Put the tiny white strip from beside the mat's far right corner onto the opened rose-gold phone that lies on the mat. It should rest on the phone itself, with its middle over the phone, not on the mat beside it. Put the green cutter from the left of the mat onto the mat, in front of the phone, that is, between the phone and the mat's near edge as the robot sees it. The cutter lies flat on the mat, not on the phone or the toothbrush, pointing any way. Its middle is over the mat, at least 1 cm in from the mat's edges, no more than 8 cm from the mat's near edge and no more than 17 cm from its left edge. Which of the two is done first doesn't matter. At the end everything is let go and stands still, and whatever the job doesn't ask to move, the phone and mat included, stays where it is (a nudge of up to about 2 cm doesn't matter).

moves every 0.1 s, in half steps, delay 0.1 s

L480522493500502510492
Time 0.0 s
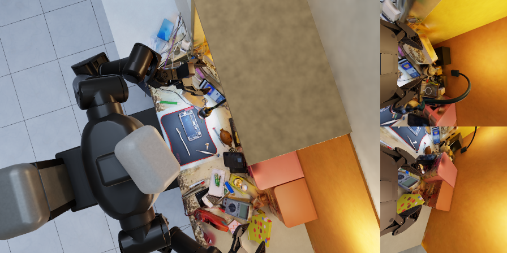C588 R569774154562558553563504423093e463767157 L520772313581556515517503401093e395757307

L459544485498506523492
L457546488498504525493
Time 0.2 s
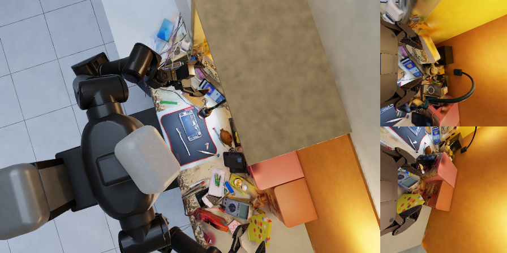C588 R569774154562558553563504423093e463767157 L515777310576564512513503401088e396758306

L460542495500502522488e505490528
L457544488498504523490e494480544
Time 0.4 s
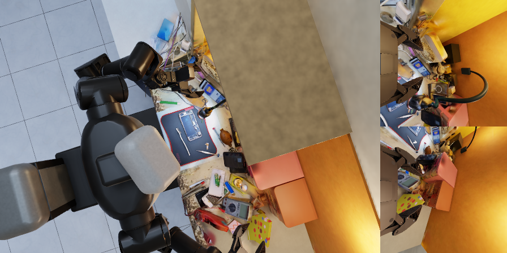C588 R569774154562558553563504423093e463767157 L511781309572569511513503401084e397758308

L452554491499506527493
L453554486499506527489
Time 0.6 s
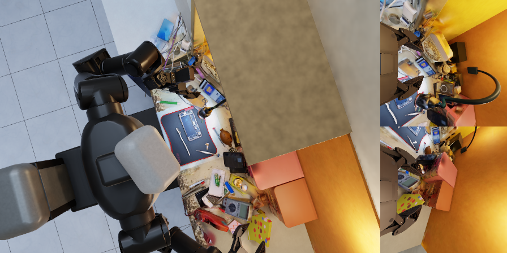C588 R569774154562558553563504423093e463767157 L505786308565576509510504401077e397757311

L455552486498506525491e493470552
L456550484498506525493e488456567
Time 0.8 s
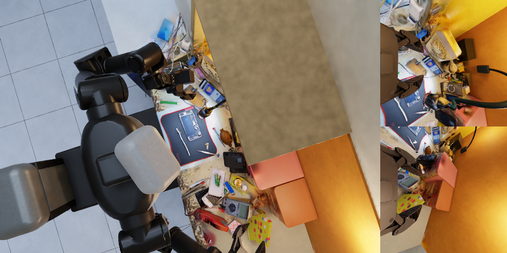C588 R569774154562558553563504423093e463767157 L501791306559581508508504400071e397755315

L446556483499508529488
L448556481499508529490
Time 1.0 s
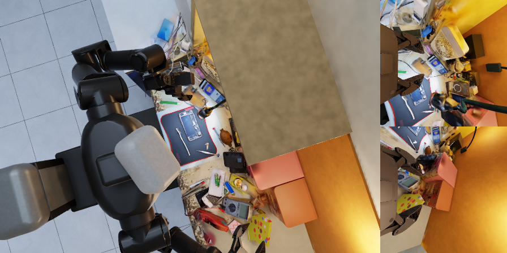C588 R569774154562558553563504423093e463767157 L496796304550586506505504400067e397751321

L452552484498506525493e506460556
L454552482498506525489e509456561
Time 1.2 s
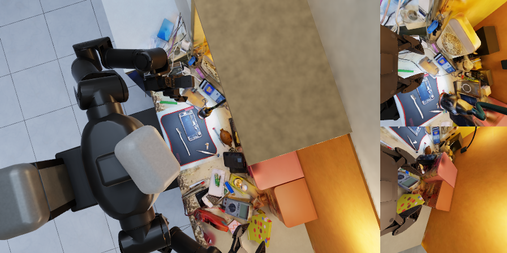C588 R569774154562558553563504423093e463767157 L492801303543590505503503400060e397748326

L444556484499508529491
L450552483499508527493
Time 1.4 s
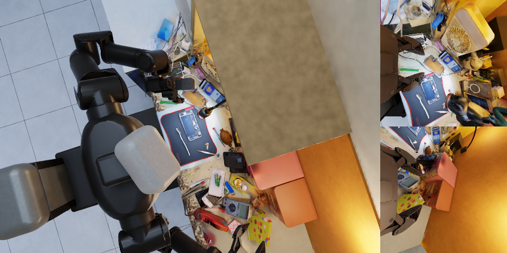C588 R569774154562558553563504423093e463767157 L486807301533594503500503400054e399745330

L452550484498506525489e527476538
L452550482498506525490e530474539
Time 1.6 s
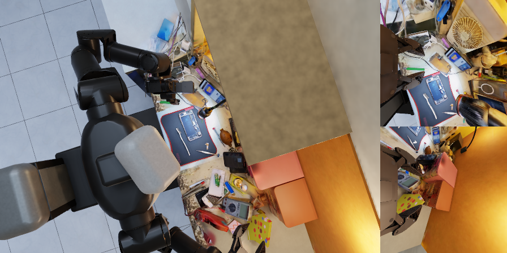C588 R569774154562558553563504423093e463767157 L481812299526597502499502400050e401743334

L453546486498508525493
L472530491499504516500
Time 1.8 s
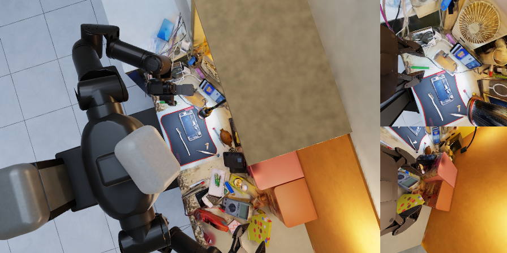C588 R569774154562558553563504423093e463767157 L476817297517599500496501400044e404741336

L479524496500502512490
L476524492500504512491e521490516
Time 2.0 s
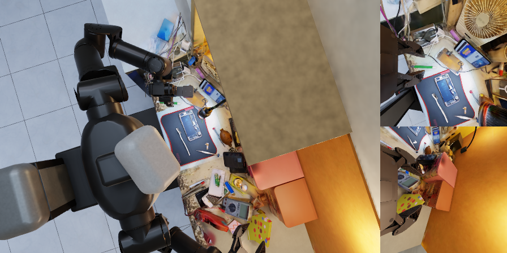C588 R569774154562558553563504423093e463767157 L474819297513599501495501400042e406741337

L478524490498504513493e522486520
L481518495500504510500
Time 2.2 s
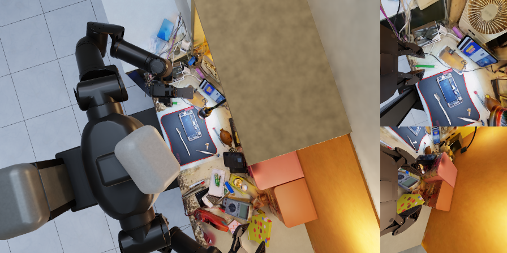C588 R569774154562558553563504423093e463767157 L472821296508600500494500400036e408741338

L485516497499502508500
L487512496499500506500
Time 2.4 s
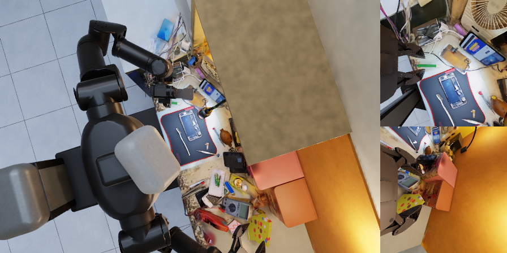C588 R569774154562558553563504423093e463767157 L470823296505600500493500400035e409741339

L491510496499500504500e512490512
L491510496501502504500e515488514
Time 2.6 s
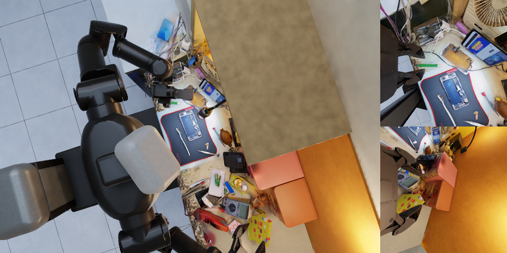C588 R569774154562558553563504423093e463767157 L469824295503600499493499400035e410740339

L492510501501502506500
L491510498
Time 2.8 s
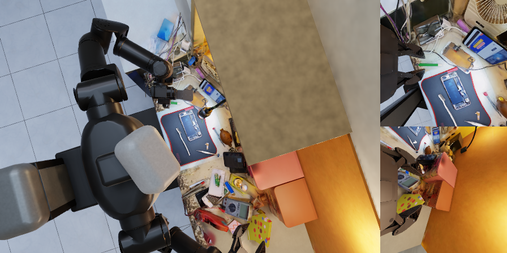C588 R569774154562558553563504423093e463767157 L468825295501600499492499400035e411740340

L496506499500502502500
L495504497e507494507
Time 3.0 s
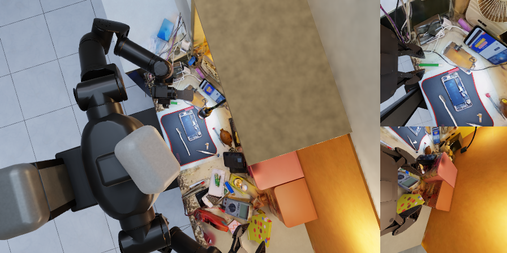C588 R569774154562558553563504423093e463767157 L468825295501600499492500400035e411740340

Le508492509
hold
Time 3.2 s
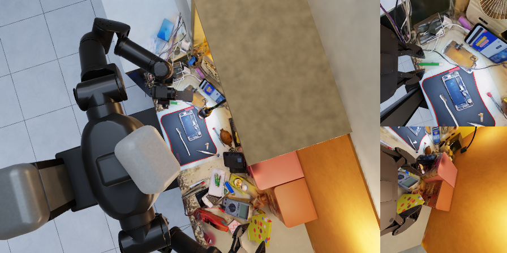C588 R569774154562558553563504423093e463767157 L467826295500600499492499400035e412739341

hold
hold
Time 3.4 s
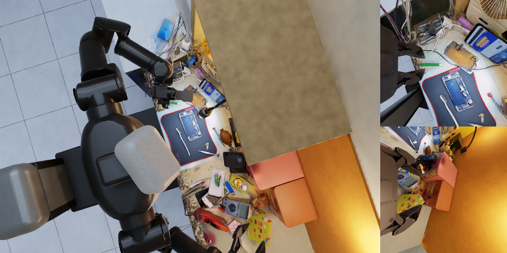C588 R569774154562558553563504423093e463767157 L467826295500600499492499400035e412739341

hold
L502512498
L502524498
L499530494500498502495
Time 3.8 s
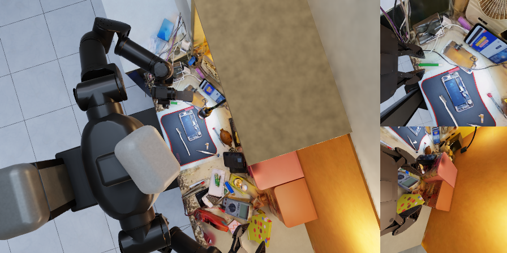C588 R569774154562558553563504423093e463767157 L468828295501600500491500400035e412740340

L497532494500498502495
L499532494498498500494
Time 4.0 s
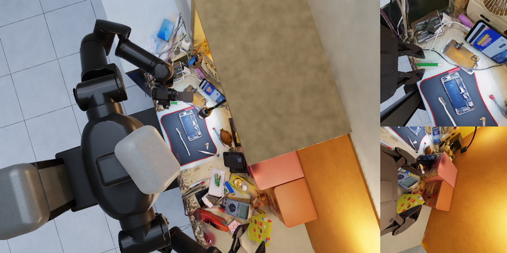C588 R569774154562558553563504423093e463767157 L468831294501600500492500400032e412741339

L497532494e505508495
L495526497
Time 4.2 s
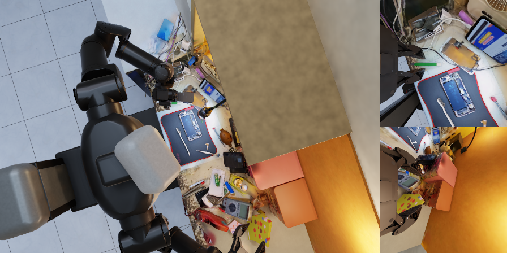C588 R569774154562558553563504423093e463767157 L468834294501600499493499400030e412742338

L496518499
L500512500
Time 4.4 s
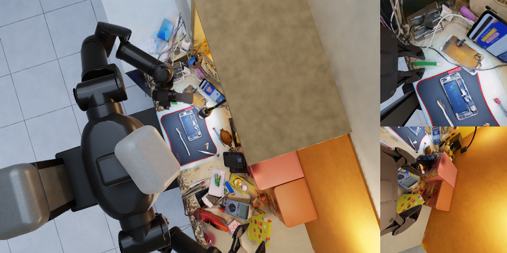C588 R569774154562558553563504423093e463767157 L468836294501600499493499400029e412743338

L498508498
L498504498500500502472
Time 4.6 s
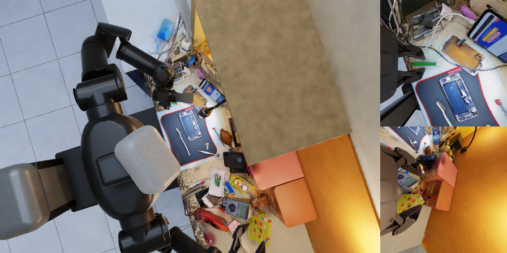C588 R569774154562558553563504423093e463767157 L468837294501600499493499400029e413743338

L498502498500500502472
L500502500500500500481
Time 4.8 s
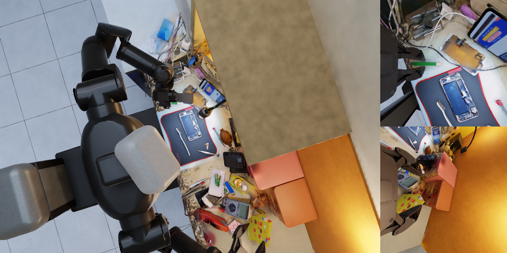C588 R569774154562558553563504423093e463767157 L468837294500600499493499400011e413743338

L498502500500500500490
L498502500500500500490
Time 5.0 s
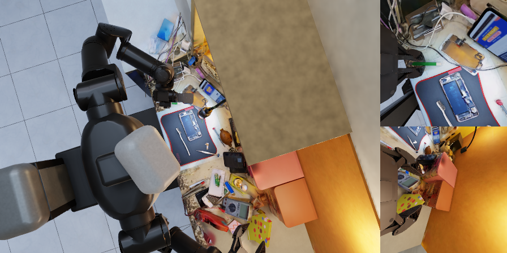C588 R569774154562558553563504423093e463767157 L468837294501600499492499400011e413743338

L498502500500500500490
L498488500
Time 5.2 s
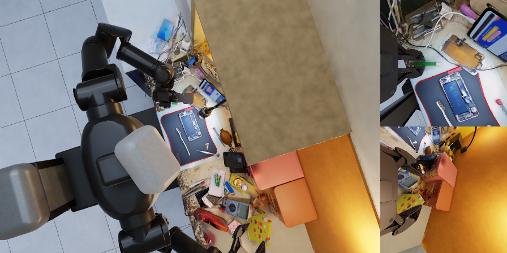C588 R569774154562558553563504423093e463767157 L468837294501600499492499400011e413743338

L498474500
L500466502
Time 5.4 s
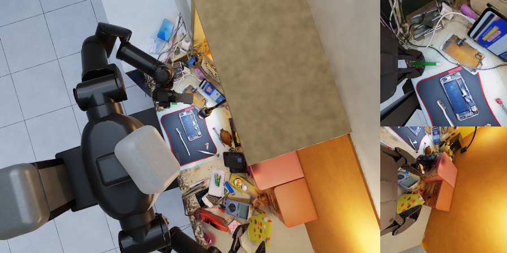C588 R569774154562558553563504423093e463767157 L467834293500600499492499400011e413742338

L503464504
L503478504
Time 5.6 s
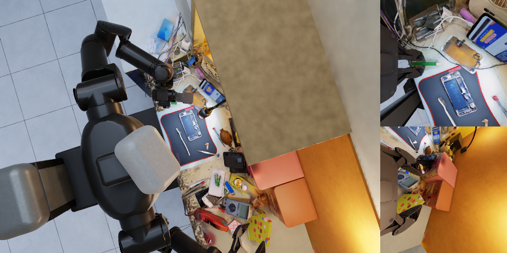C588 R569774154562558553563504423093e463767157 L467831293500600499492499400011e412741339

L505494503
L503498504
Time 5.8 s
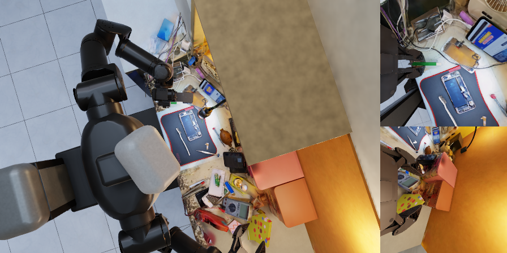C588 R569774154562558553563504423093e463767157 L467830293500600499492499400011e413741340

L503498504
hold
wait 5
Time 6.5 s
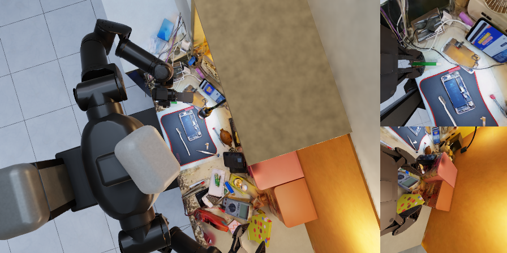C588 R569774154562558553563504423093e463767157 L468830294501600499492499400011e413741340

L501500484500516500490
L502500465500532500490
L503502451500538500490
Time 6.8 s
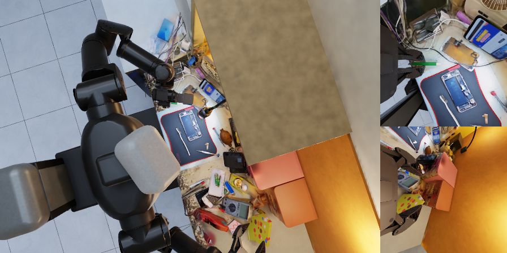C588 R569774154562558553563504423093e463767157 L468830291501600500481500402011e415743339

L503504453500538500490
L503502451498540502490e560514495
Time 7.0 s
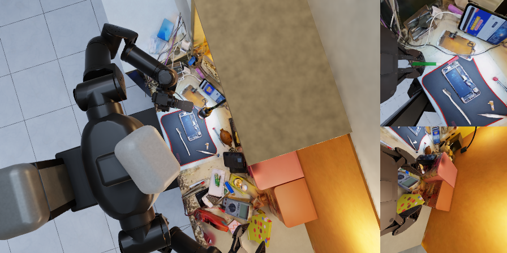C588 R569774154562558553563504423093e463767157 L468830287501600500468500405011e420745337

L503502453498540502490e565506498
L502502457500540500490
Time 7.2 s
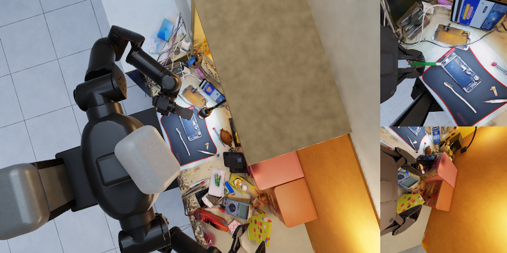C588 R569774154562558553563504423093e463767157 L469830282500600500455500411011e426747336

L500502453500540500490
L502502453500540500490
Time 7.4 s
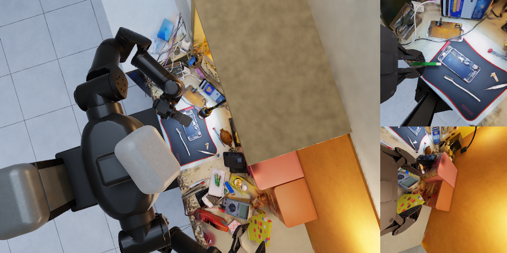C588 R569774154562558553563504423093e463767157 L469830278501600500442500418011e431749334

L502502453498540502490e570504485
L502502455498540502490e575496488
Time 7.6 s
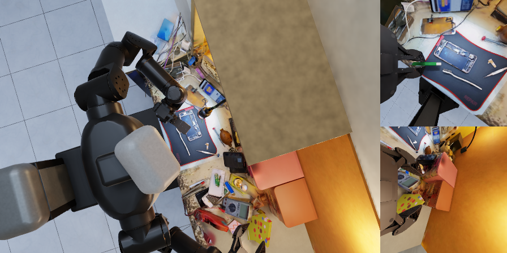C588 R569774154562558553563504423093e463767157 L469830273500600499432499427011e437750332

L503502459502540500490
L500504455502540500490
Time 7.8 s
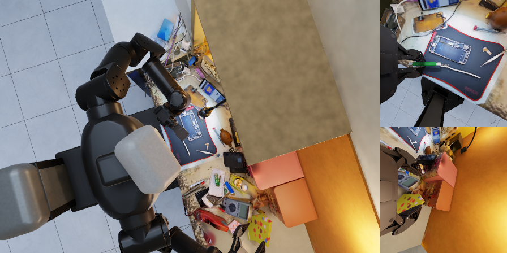C588 R569774154562558553563504423093e463767157 L470829269500600500422500437011e444750330

L500504455500540502490
L501502473500524502490e555486490
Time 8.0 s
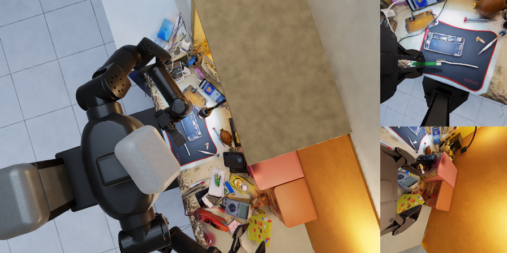C588 R569774154562558553563504423093e463767157 L470830264499600499414499449011e450750327

L503508483500518500490
L499514482500520500490
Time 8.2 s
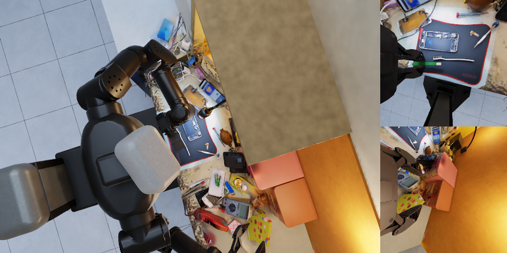C588 R569774154562558553563504423093e463767157 L471830263500600500411500454012e455749326

L496514476500520500490
L497512484500516500490
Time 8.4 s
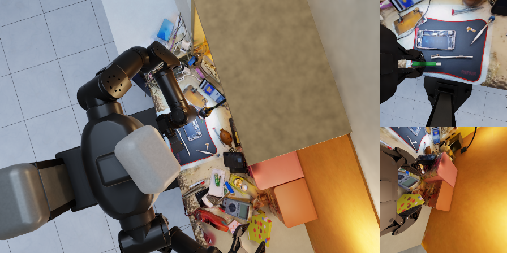C588 R569774154562558553563504423093e463767157 L471832261500600499408500460012e457749325

L496506491500508500490
L497506496e523484502
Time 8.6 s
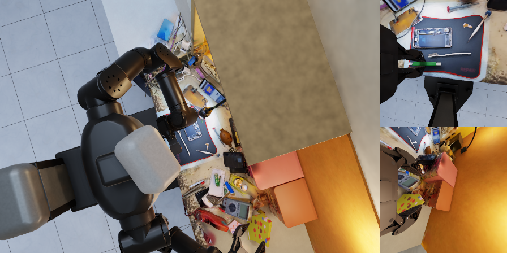C588 R569774154562558553563504423093e463767157 L471832260500600499407500463012e459748324

L497512496e525480504
L498514502
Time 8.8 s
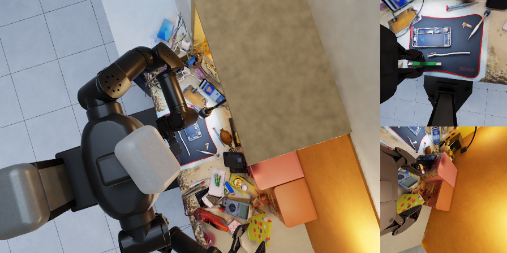C588 R569774154562558553563504423093e463767157 L471833260500600499407500462012e461747324

L496514501500504502490
L495514497e520486500
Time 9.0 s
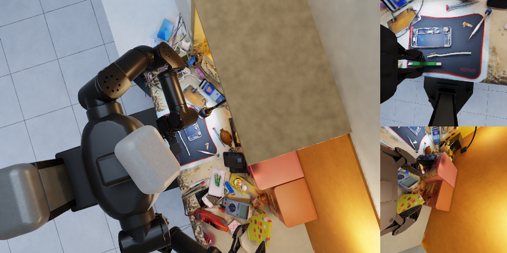C588 R569774154562558553563504423093e463767157 L471835260500600499407500463012e462746325

L494508499e520486500
L499504504
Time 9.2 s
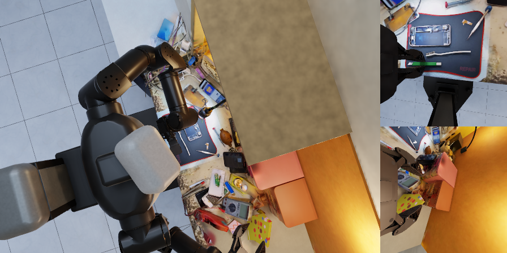C588 R569774154562558553563504423093e463767157 L471836260500600499407499463012e464745325

L496502501
L496502499
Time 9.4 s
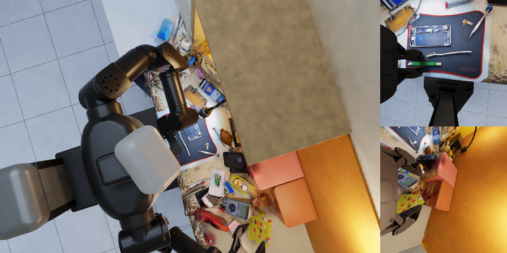C588 R569774154562558553563504423093e463767157 L471836260500600499407500464012e464744325

hold
hold
hold
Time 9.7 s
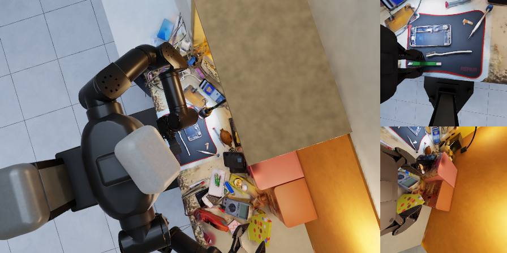C588 R569774154562558553563504423093e463767157 L470836260500600499407499464012e464744325

hold
hold
R500500500500500500460 L500500500500500500516
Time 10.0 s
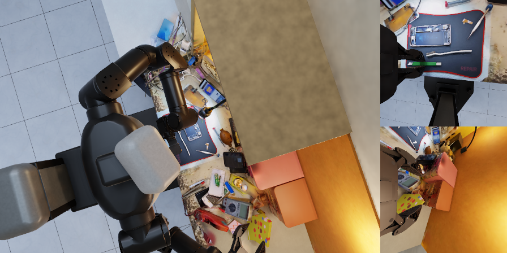C588 R569774154562558553563504423093e463767157 L470836260500600499407499464012e464744325

R500500500500500500460 L500500500500500500516
R500500500500500500460 L500500500500500500513
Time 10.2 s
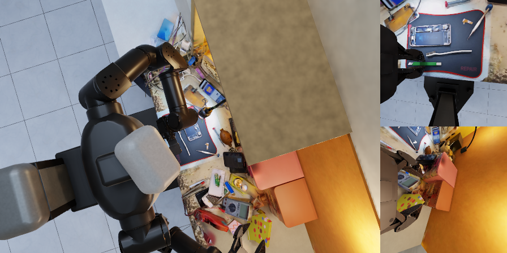C588 R569774154562558553563504423069e463767157 L470836260500600499407499464021e464744325

R500500500500500500460 L500500500500500500505
R500500500500500500462
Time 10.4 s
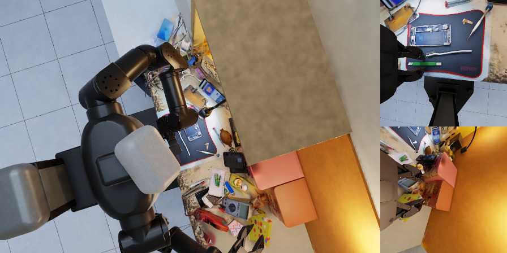C588 R569774154562558553563504423045e463767157 L470836260500600499407499464025e464744325

R500500500500500500473
R500500500500500500486
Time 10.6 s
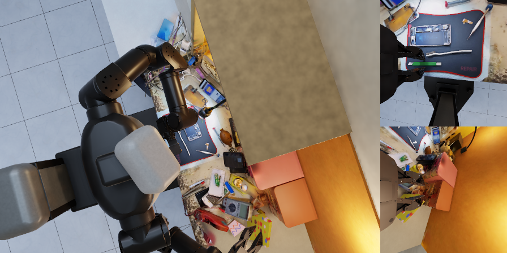C588 R569774154562558553563504423022e463767157 L470836260500600499407499464025e464744325

R500500500500500500495
hold
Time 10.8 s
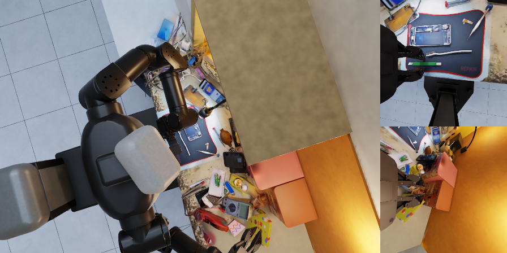C588 R569774154562558553563504423018e463767157 L470836260500600499407499464025e464744325

hold
hold
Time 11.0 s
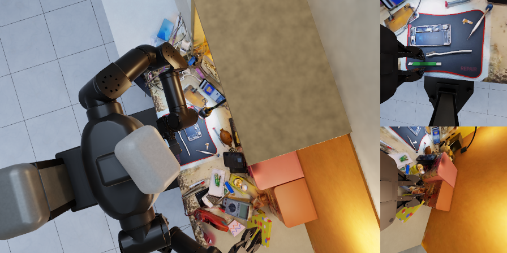C588 R569774154562558553563504423018e463767157 L470836260500600499407499464025e464744325

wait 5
L498470502
L499440504
L497428527497490494500
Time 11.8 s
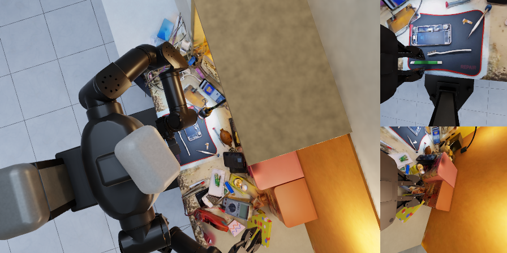C588 R569774154562558553563504423018e463767157 L469830260498600499407498464025e464742327

L491426550493480493500e470434583
L475428572491472494500e432422606
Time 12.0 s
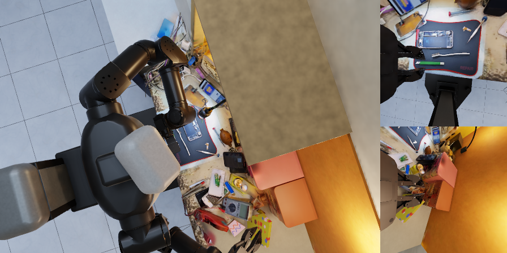C588 R569774154562558553563504423018e463767157 L468823264501600496410499457025e461737334

L470430583490470492500
L463432586488468492500
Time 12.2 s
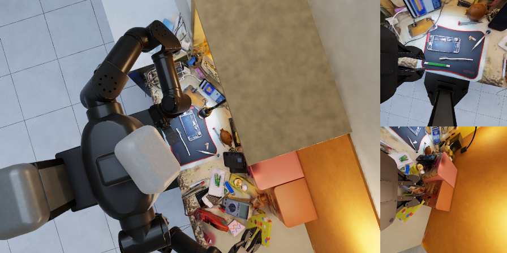C588 R569774154562558553563504423018e463767157 L465816272504600493415499448025e451728344

L467430583488468492500
L481456552495480495500
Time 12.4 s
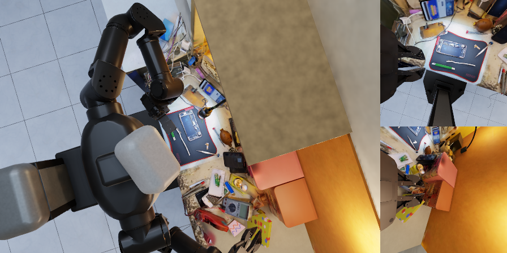C588 R569774154562558553563504423018e463767157 L461809280507599488421498438025e439720352

L497484519502494498500
hold
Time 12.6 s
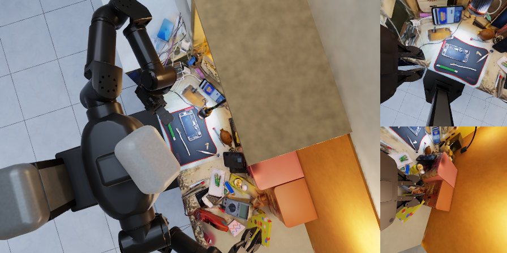C588 R569774154562558553563504423018e463767157 L460807282508599489423499436025e433716355

hold
hold
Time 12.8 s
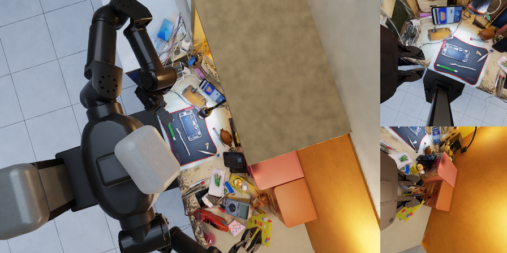C588 R569774154562558553563504423018e463767157 L460807282508599489423499436025e433716354

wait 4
R501502506498498500500e500500498
R502508522492490501500e501498496
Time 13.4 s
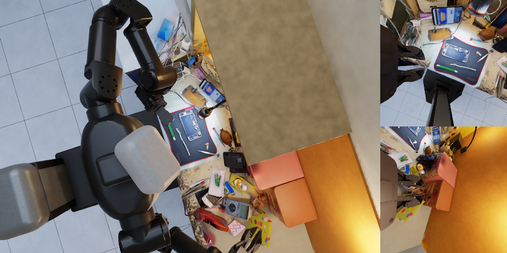C588 R569774154562558553563503423018e463766156 L460807282508599489423500436025e433716354

R502518542484480501500e502498489
R498528565478470502500e501496486
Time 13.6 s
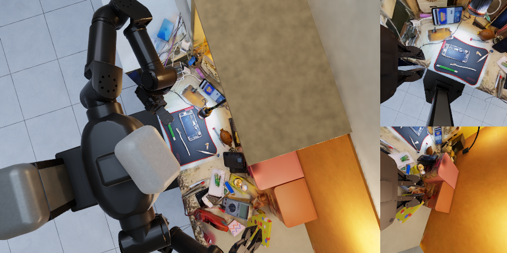C588 R569775158558561554568499427018e463766156 L460807282508599489423500436025e433716354

R493542583472462505500e502494479
R482552599469452506500e504494477
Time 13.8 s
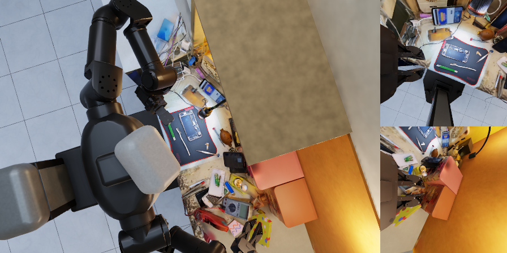C588 R569779166550567554577493437018e463766154 L460807282508599489423500436025e433716354

R467564608465446506500e502492475
R449574611463442507500e499492474
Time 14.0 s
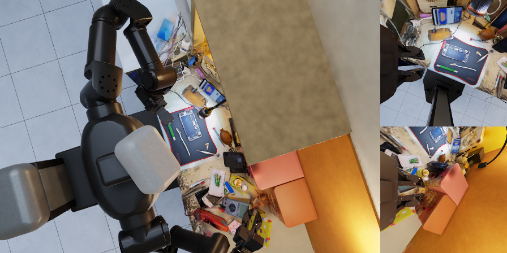C588 R566785176539575553588487454018e464765151 L460807282508599489423500436025e433716354

R431582610461436507500e497492474
R411590604463434509500e497490474
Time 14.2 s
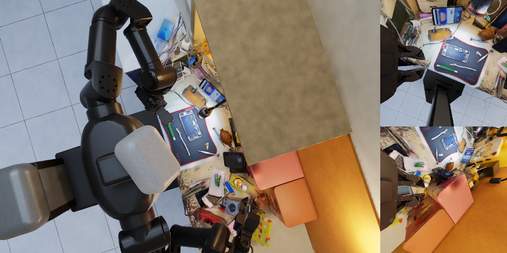C588 R560793187526583549596484477018e463764149 L460807282508599489423500436025e433716354

R397592592465434508500e495490472
R384592576465434508500e493490475
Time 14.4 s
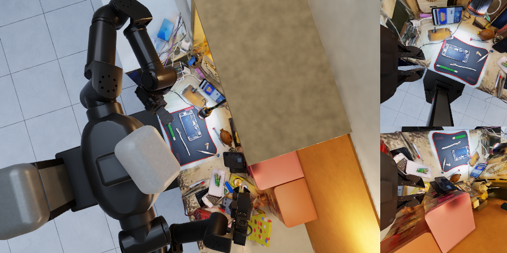C588 R550802197513590542599484503018e463763146 L460807282508599489423500436025e433716354

R379586561469438510500e493490475
R378578547473444509500e492490477
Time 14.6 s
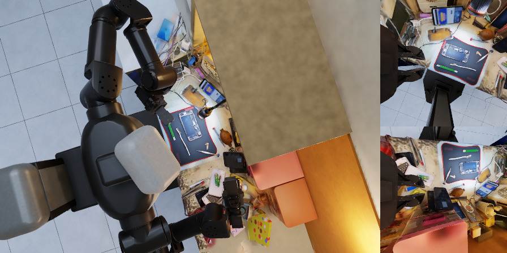C588 R538811203502594533596489526018e462762143 L460807282508599489423500436025e433716354

R388566531477450508500e492490479
R402554520483458507500e493492483
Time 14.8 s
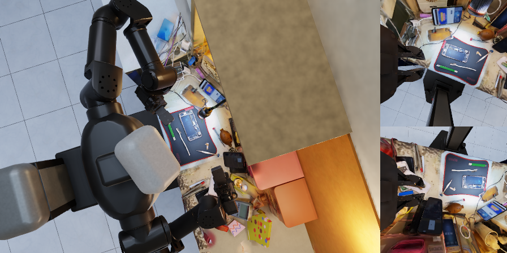C588 R527818206495597524589494544018e462761141 L460807282508599489423500436025e433716354

R426540509487468506500e494494487
R454524502493482505500e497496492
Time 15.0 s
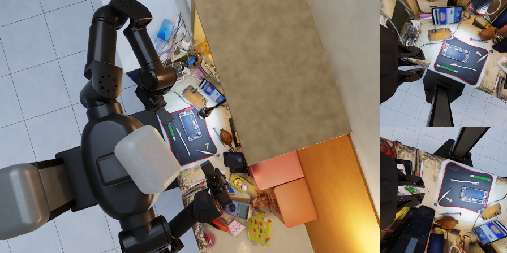C588 R519822207490598519583498555018e461761140 L460807282508599489423500436025e433716354

R482510499496494503500e497498496
R496504499
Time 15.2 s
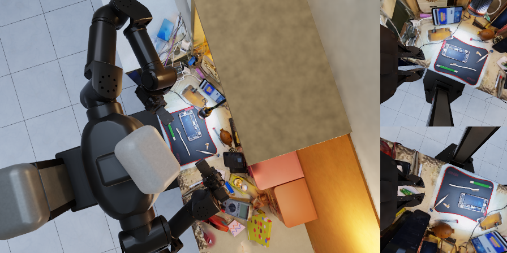C588 R517823207489598517582499557018e461760140 L460807282508599489423500436025e433716354

hold
hold
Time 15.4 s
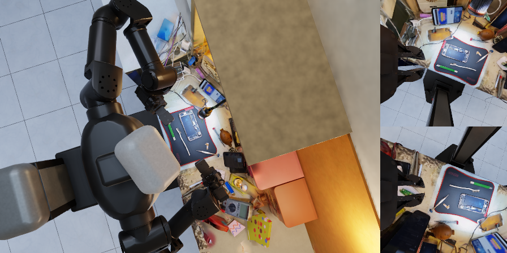C588 R517823207488598517582500557018e461760140 L460807282508599489423500436025e433716354

hold
R501500506500496498500e502500502
R506504521501486496500e516504507
R512508541503474495500e531508515
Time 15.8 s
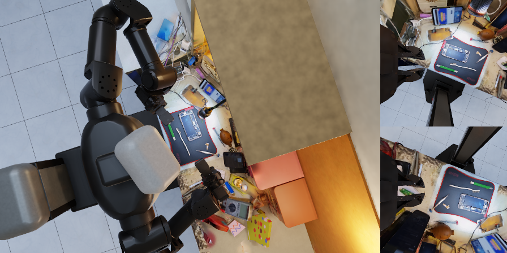C588 R517824209489598516579499561018e463761141 L460807282508599489423500436025e433716354

R519512558505462493500e547510524
R523512571504452489500e561510532
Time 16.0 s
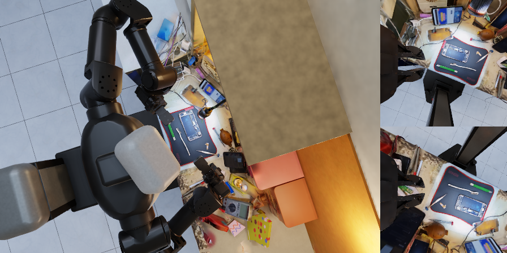C588 R519825215489598516570496571018e467762143 L460807282508599489423500436025e433716354

R524512577503444485500e572506538
R525512579501438486500e581500540
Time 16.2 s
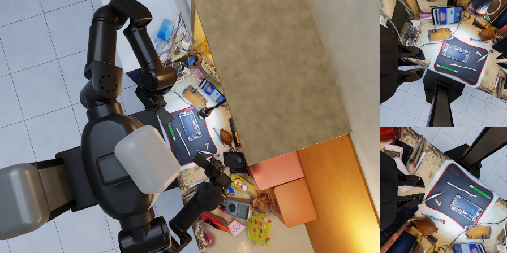C588 R521826222491598515553492584018e474762146 L460807282508599489423500436025e433716354

R524510573499434486500e588494545
R526508564499432484500e588488545
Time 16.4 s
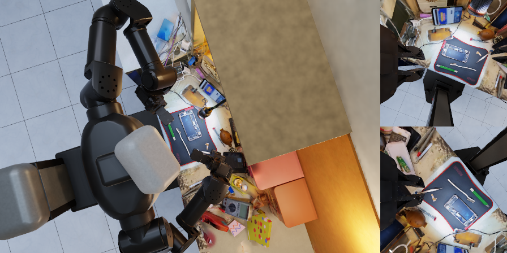C588 R523828230492599513531490595018e483762151 L460807282508599489423500436025e433716354

R527508548495434485500e585480543
R528508531494438487500e581476542
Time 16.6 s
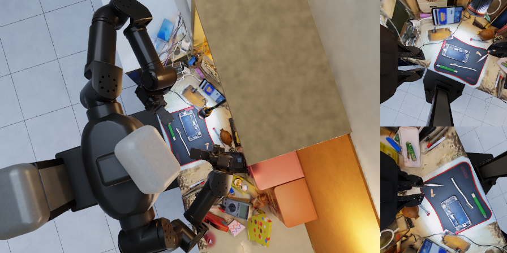C588 R525829235494599510506490599018e491760155 L460807282508599489423500436025e433716354

R532506519492444489500e574472537
R532504506490452490500e565470533
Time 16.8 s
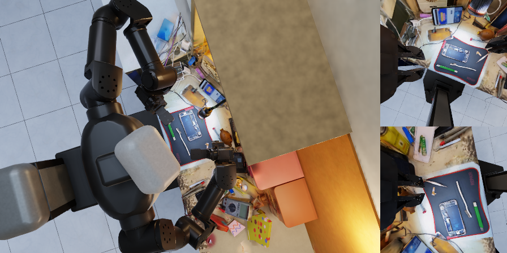C588 R528830237496600506484493599018e499758159 L460807282508599489423500436025e433716354

R529500501492460491500e554472527
R524500498493470495500e538478519
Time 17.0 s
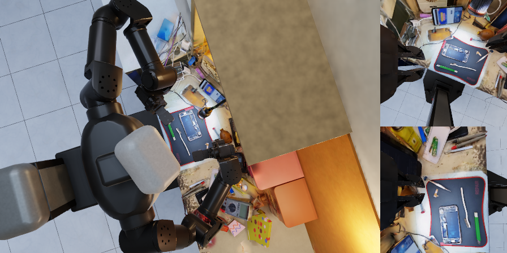C588 R530830237499600503469497595018e504755162 L460807282508599489423500436025e433716354

R516500497495484497500e523486514
R506498499498494498500e509494504
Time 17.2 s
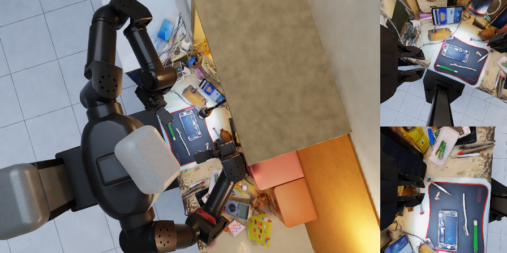C588 R532830236500600501463499593018e507753163 L460807282508599489423500436025e433716354

hold
hold
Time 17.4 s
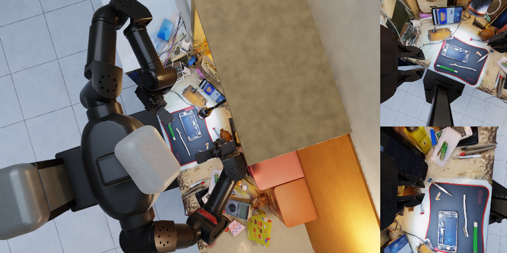C588 R532830236500600501462500593018e507753163 L460807282508599489423500436025e433716354

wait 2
R500504500
R500508500
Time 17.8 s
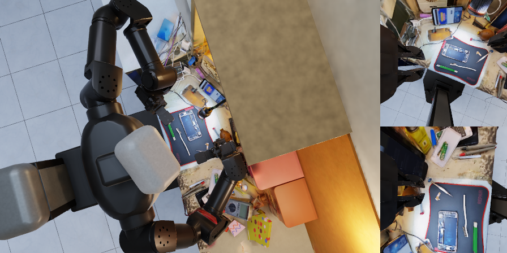C588 R532830236500600500462500593018e507753163 L460807282508599489423500436025e433716354

R500510500
R498506502
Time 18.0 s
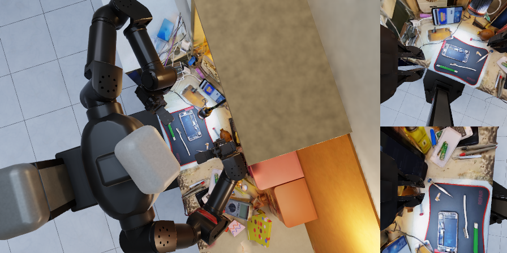C588 R533831236500600500462500593018e507753163 L460807282508599489423500436025e433716354

R498506502e511492494
R498508502e511490494
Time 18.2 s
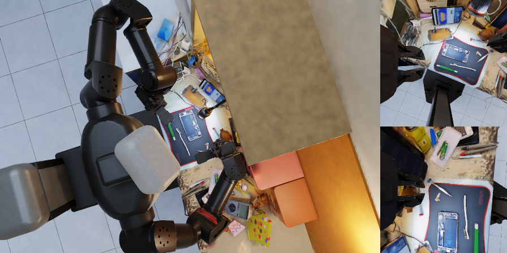C588 R532832237500600501462499593018e508752163 L460807282508599489423500436025e433716354

R504510497
R502508498
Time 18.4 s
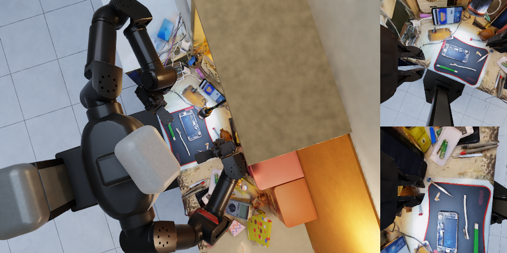C588 R532833236500600501462500593018e509752163 L460807282508599489423500436025e433716354

R500508500
R498508500
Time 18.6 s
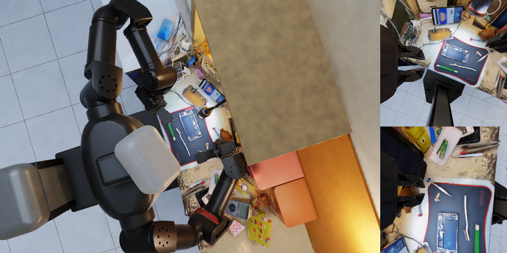C588 R533833236500600500462500593018e509752163 L460807282508599489423500436025e433716354

R498510500
R498508500
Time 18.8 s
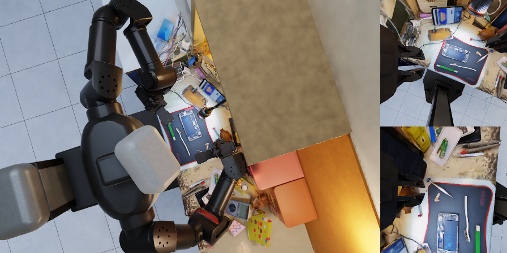C588 R533834236500600500462500593018e509752163 L460807282508599489423500436025e433716354

R496508501
R496508503
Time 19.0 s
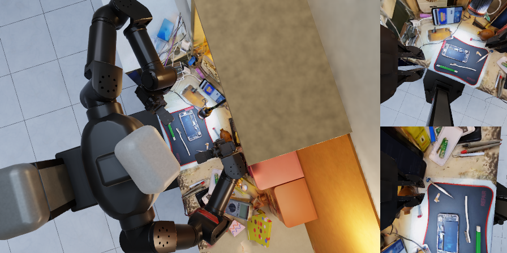C588 R533835236501600500462500593018e509752163 L460807282508599489423500436025e433716354

R496510503e506494499
R498508500e508494497
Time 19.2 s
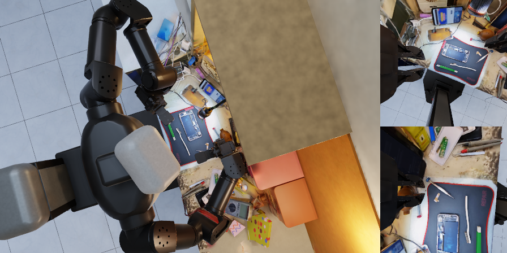C588 R532836236500600501462499593018e509752163 L460807282508599489423500436025e433716354

R502506498
R500508500
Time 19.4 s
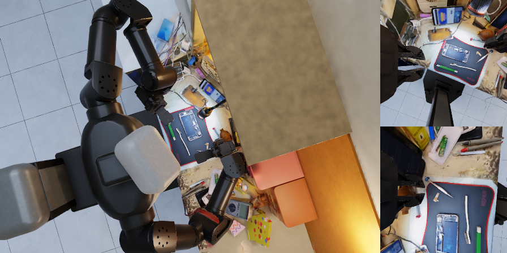C588 R532836236500600500462500592018e509751163 L460807282508599489423500436025e433716354

R500510500
R500506502
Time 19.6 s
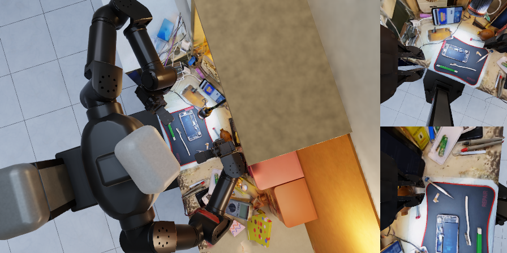C588 R533837236500600500462500593018e509751163 L460807282508599489423500436025e433716354

R498504502
hold
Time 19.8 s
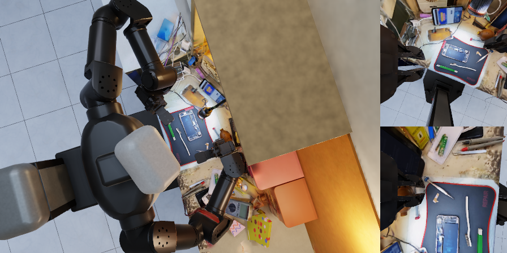C588 R533838236500600500462500593018e509751164 L460807282508599489423500436025e433716354

R498502502
R498504502
R498504502
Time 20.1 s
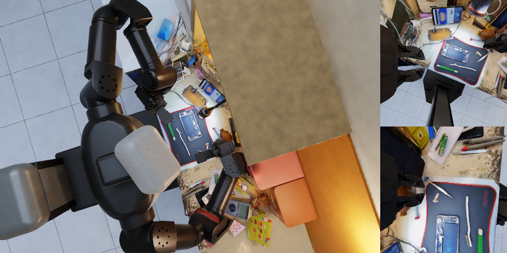C588 R533838236500600500462500593018e509751164 L460807282508599489423500436025e433716354

hold
R498502502
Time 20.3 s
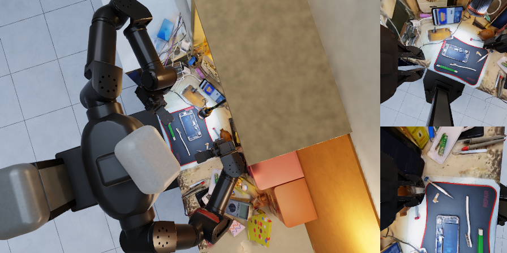C588 R533838236500600500462500593017e509751164 L460807282508599489423500436025e433716354

R498504502
R498504502
R500500500
hold
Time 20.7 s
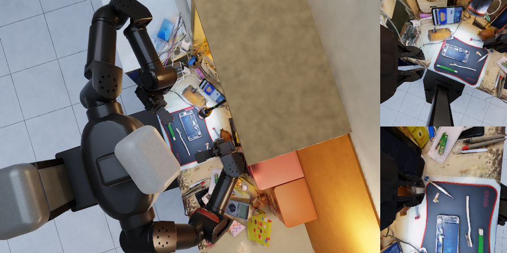C588 R533838236500600501462500593017e509752164 L460807282508599489423500436025e433716354

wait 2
R500500500500500500483
R500502500500500500483
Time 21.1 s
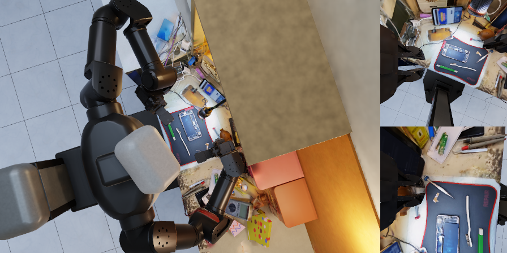C588 R533838236500600501462500593011e509752164 L460807282508599489423500436025e433716354

R500502500500500500490
R500500500500500500493
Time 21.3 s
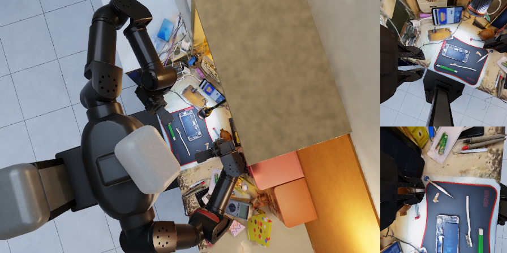C588 R533838236500600501462499593008e509751164 L460807282508599489423500436025e433716354

R500500500500500500493
R500500500500500500493
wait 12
R500492500
R500484500
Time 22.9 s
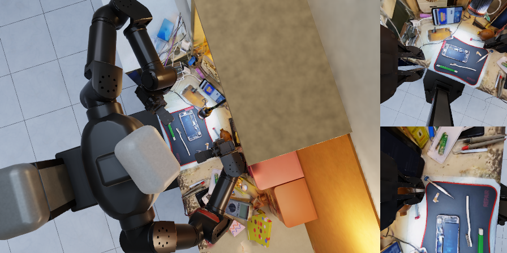C588 R532838236500600500462500593008e509751164 L460807282508599489423500436025e433716354

R500474502
R503468504
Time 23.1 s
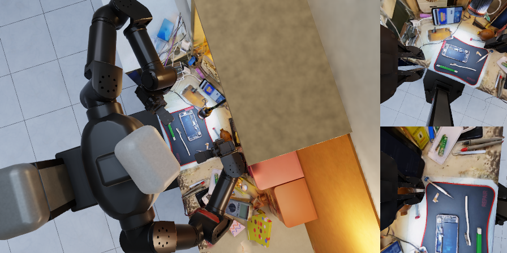C588 R532836236500600500462500592008e509751163 L460807282508599489423500436025e433716354

R503464504
R505462503
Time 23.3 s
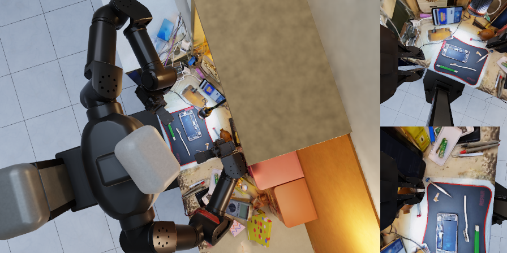C588 R532832236500600500462500592008e510751163 L460807282508599489423500436025e433716354

R503476504
R503490504
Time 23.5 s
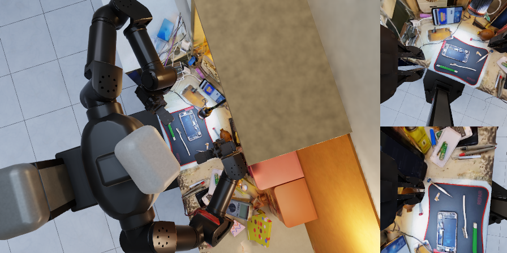C588 R532830236500600500462500592008e510751162 L460807282508599489423500436025e433716354

hold
hold
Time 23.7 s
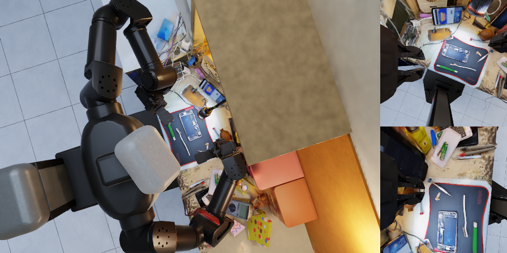C588 R532829236500600501462500593008e510751162 L460807282508599489423500436025e433716354

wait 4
R457512522506490499493e480516502
R358526569520468498493e432550506
R273522605533452502493e390570510
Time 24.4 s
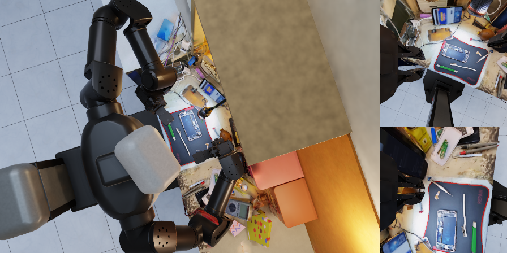C588 R523832242503600506453496588008e504755162 L460807282508599489423500436025e433716354

R299502590529462505493e400556508
R404494540515484503493e452524503
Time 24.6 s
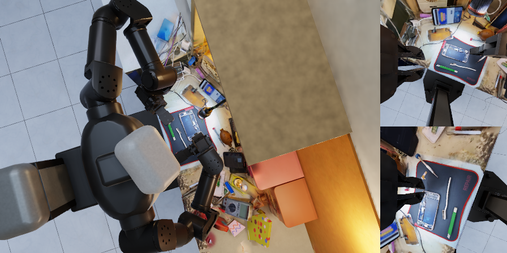C588 R500832252500598518440485579008e495760163 L460807282508599489423500436025e433716354

R477498508
hold
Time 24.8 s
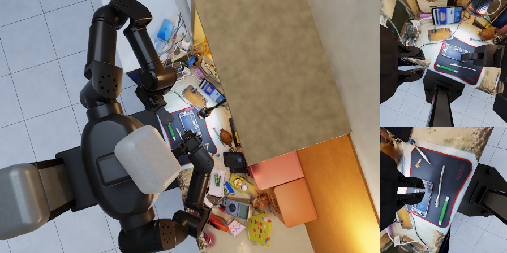C588 R498832253499598520439484578008e492762163 L460807282508599489423500436025e433716354

hold
hold
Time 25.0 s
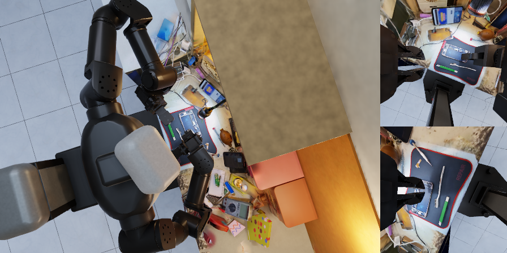C588 R498832253499598520439484578008e492762163 L460807282508599489423500436025e433716354

R498504500
R498508500
R500510500
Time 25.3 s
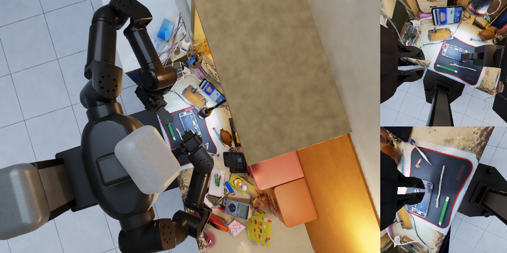C588 R498833253499598520439483578008e492762163 L460807282508599489423500436025e433716354

R498510498
R498508500
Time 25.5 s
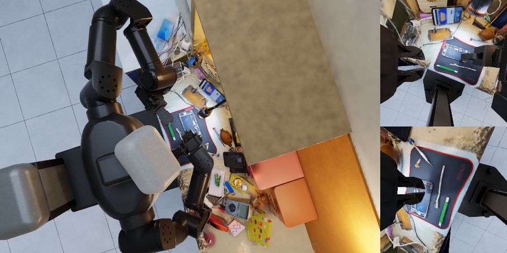C588 R498834253499598520439484578008e492762163 L460807282508599489423500436025e433716354

R496510501
R498512500
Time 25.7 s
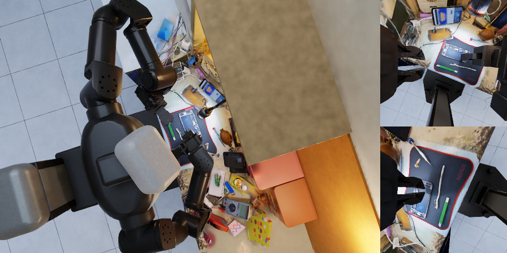C588 R498834253499598520439484578008e492762163 L460807282508599489423500436025e433716354

R496508501
R498504498
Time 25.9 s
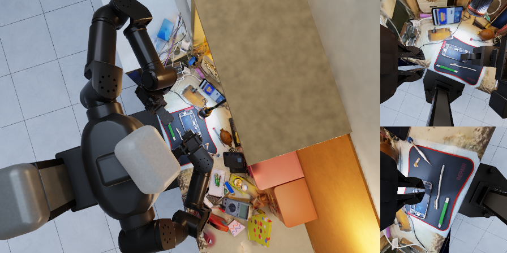C588 R498835253499598520440484578008e492762163 L460807282508599489423500436025e433716354

R496502501
hold
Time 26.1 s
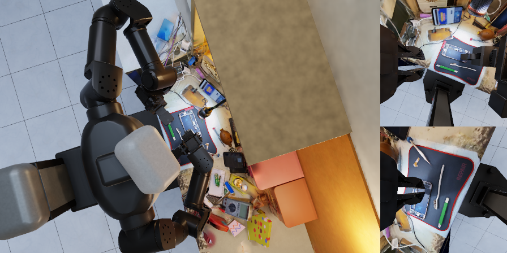C588 R498835253499598520439484578008e492762163 L460807282508599489423500436025e433716354

hold
R498502500498500502514
R498502500500500502510
R502500500500500500507
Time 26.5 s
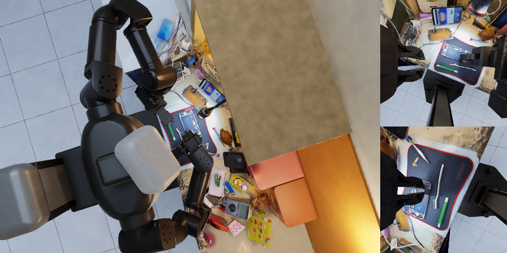C588 R497835254498598520440483578016e492762164 L460807282508599489423500436025e433716354

R504500497
R502500498
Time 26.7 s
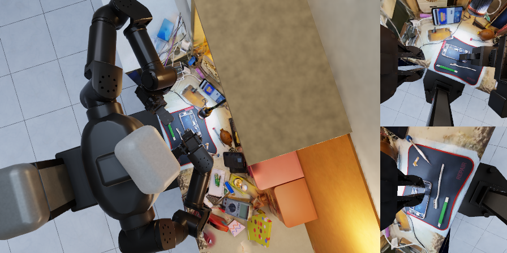C588 R497835253498598520439483578017e492762164 L460807282508599489423500436025e433716354

hold
hold
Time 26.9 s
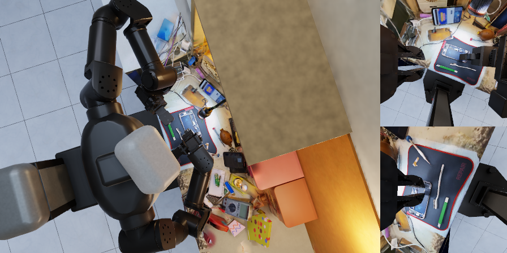C588 R497835253498598520440483578017e492762164 L460807282508599489423500436025e433716354

R500480498
R502460498
R505444495
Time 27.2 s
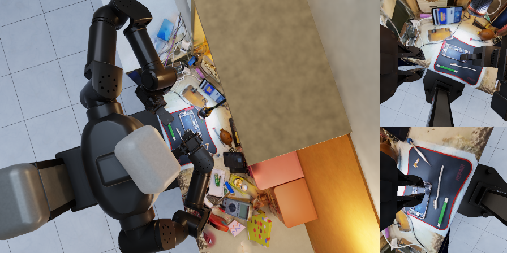C588 R497832253498598519440484578017e493761163 L460807282508599489423500436025e433716354

R509440484
R512438477
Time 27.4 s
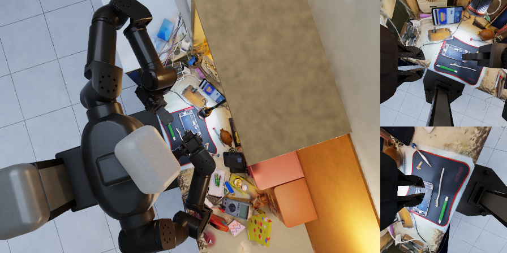C588 R498826251498598519439484578017e493761161 L460807282508599489423500436025e433716354

R511436474
R510462486e524482477
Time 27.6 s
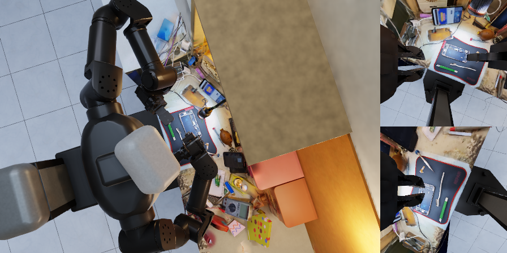C588 R499820248497598519439484578017e495760159 L460807282508599489423500436025e433716354

R506486499e518488489
hold
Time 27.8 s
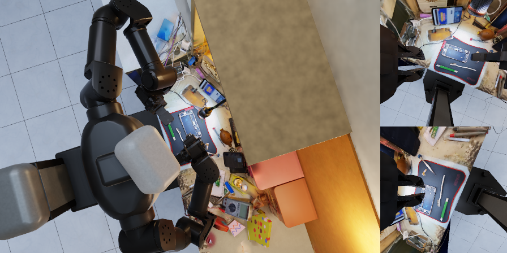C588 R500818247498598519440484578017e496758157 L460807282508599489423500436025e433716354

R496498503
hold
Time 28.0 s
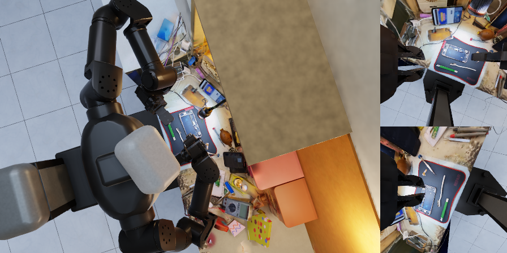C588 R500818247498598519440484578017e497758157 L460807282508599489423500436025e433716354

hold
hold
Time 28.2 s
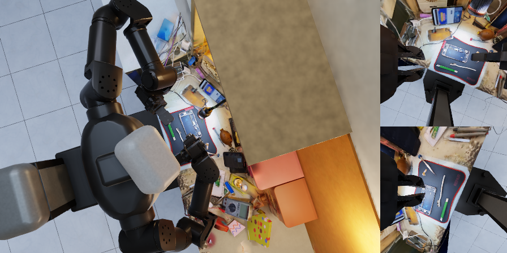C588 R500818247498598519440484578017e497758157 L460807282508599489423500436025e433716354

hold
hold
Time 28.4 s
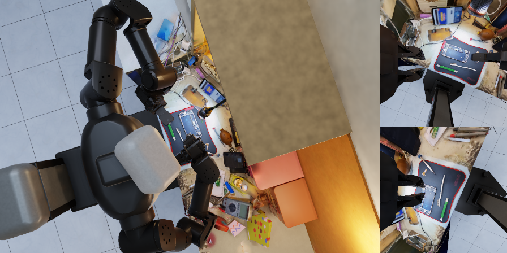C588 R499818247498598519440483578017e497758157 L460807282508599489423500436025e433716354

hold
hold
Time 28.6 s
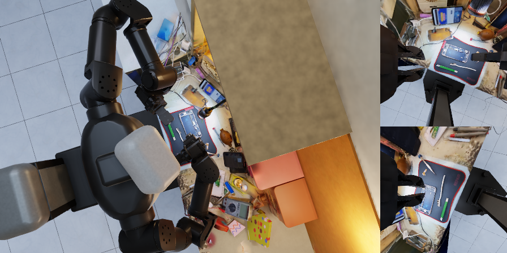C588 R499818247498598519440483578017e497758157 L460807282508599489423500436025e433716354

hold
hold
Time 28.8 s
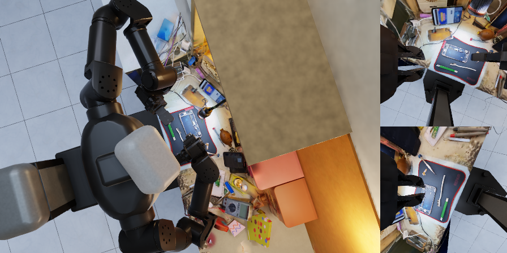C588 R499818247498598519440483578017e497758157 L460807282508599489423500436025e433716354

hold
hold
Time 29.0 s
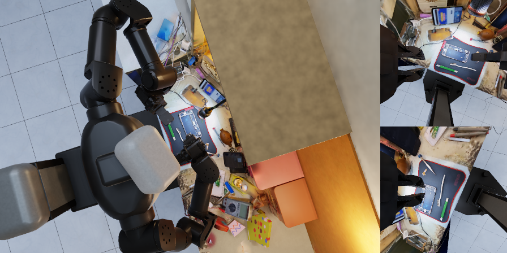C588 R499818247498598519440483578017e497758157 L460807282508599489423500436025e433716354

done
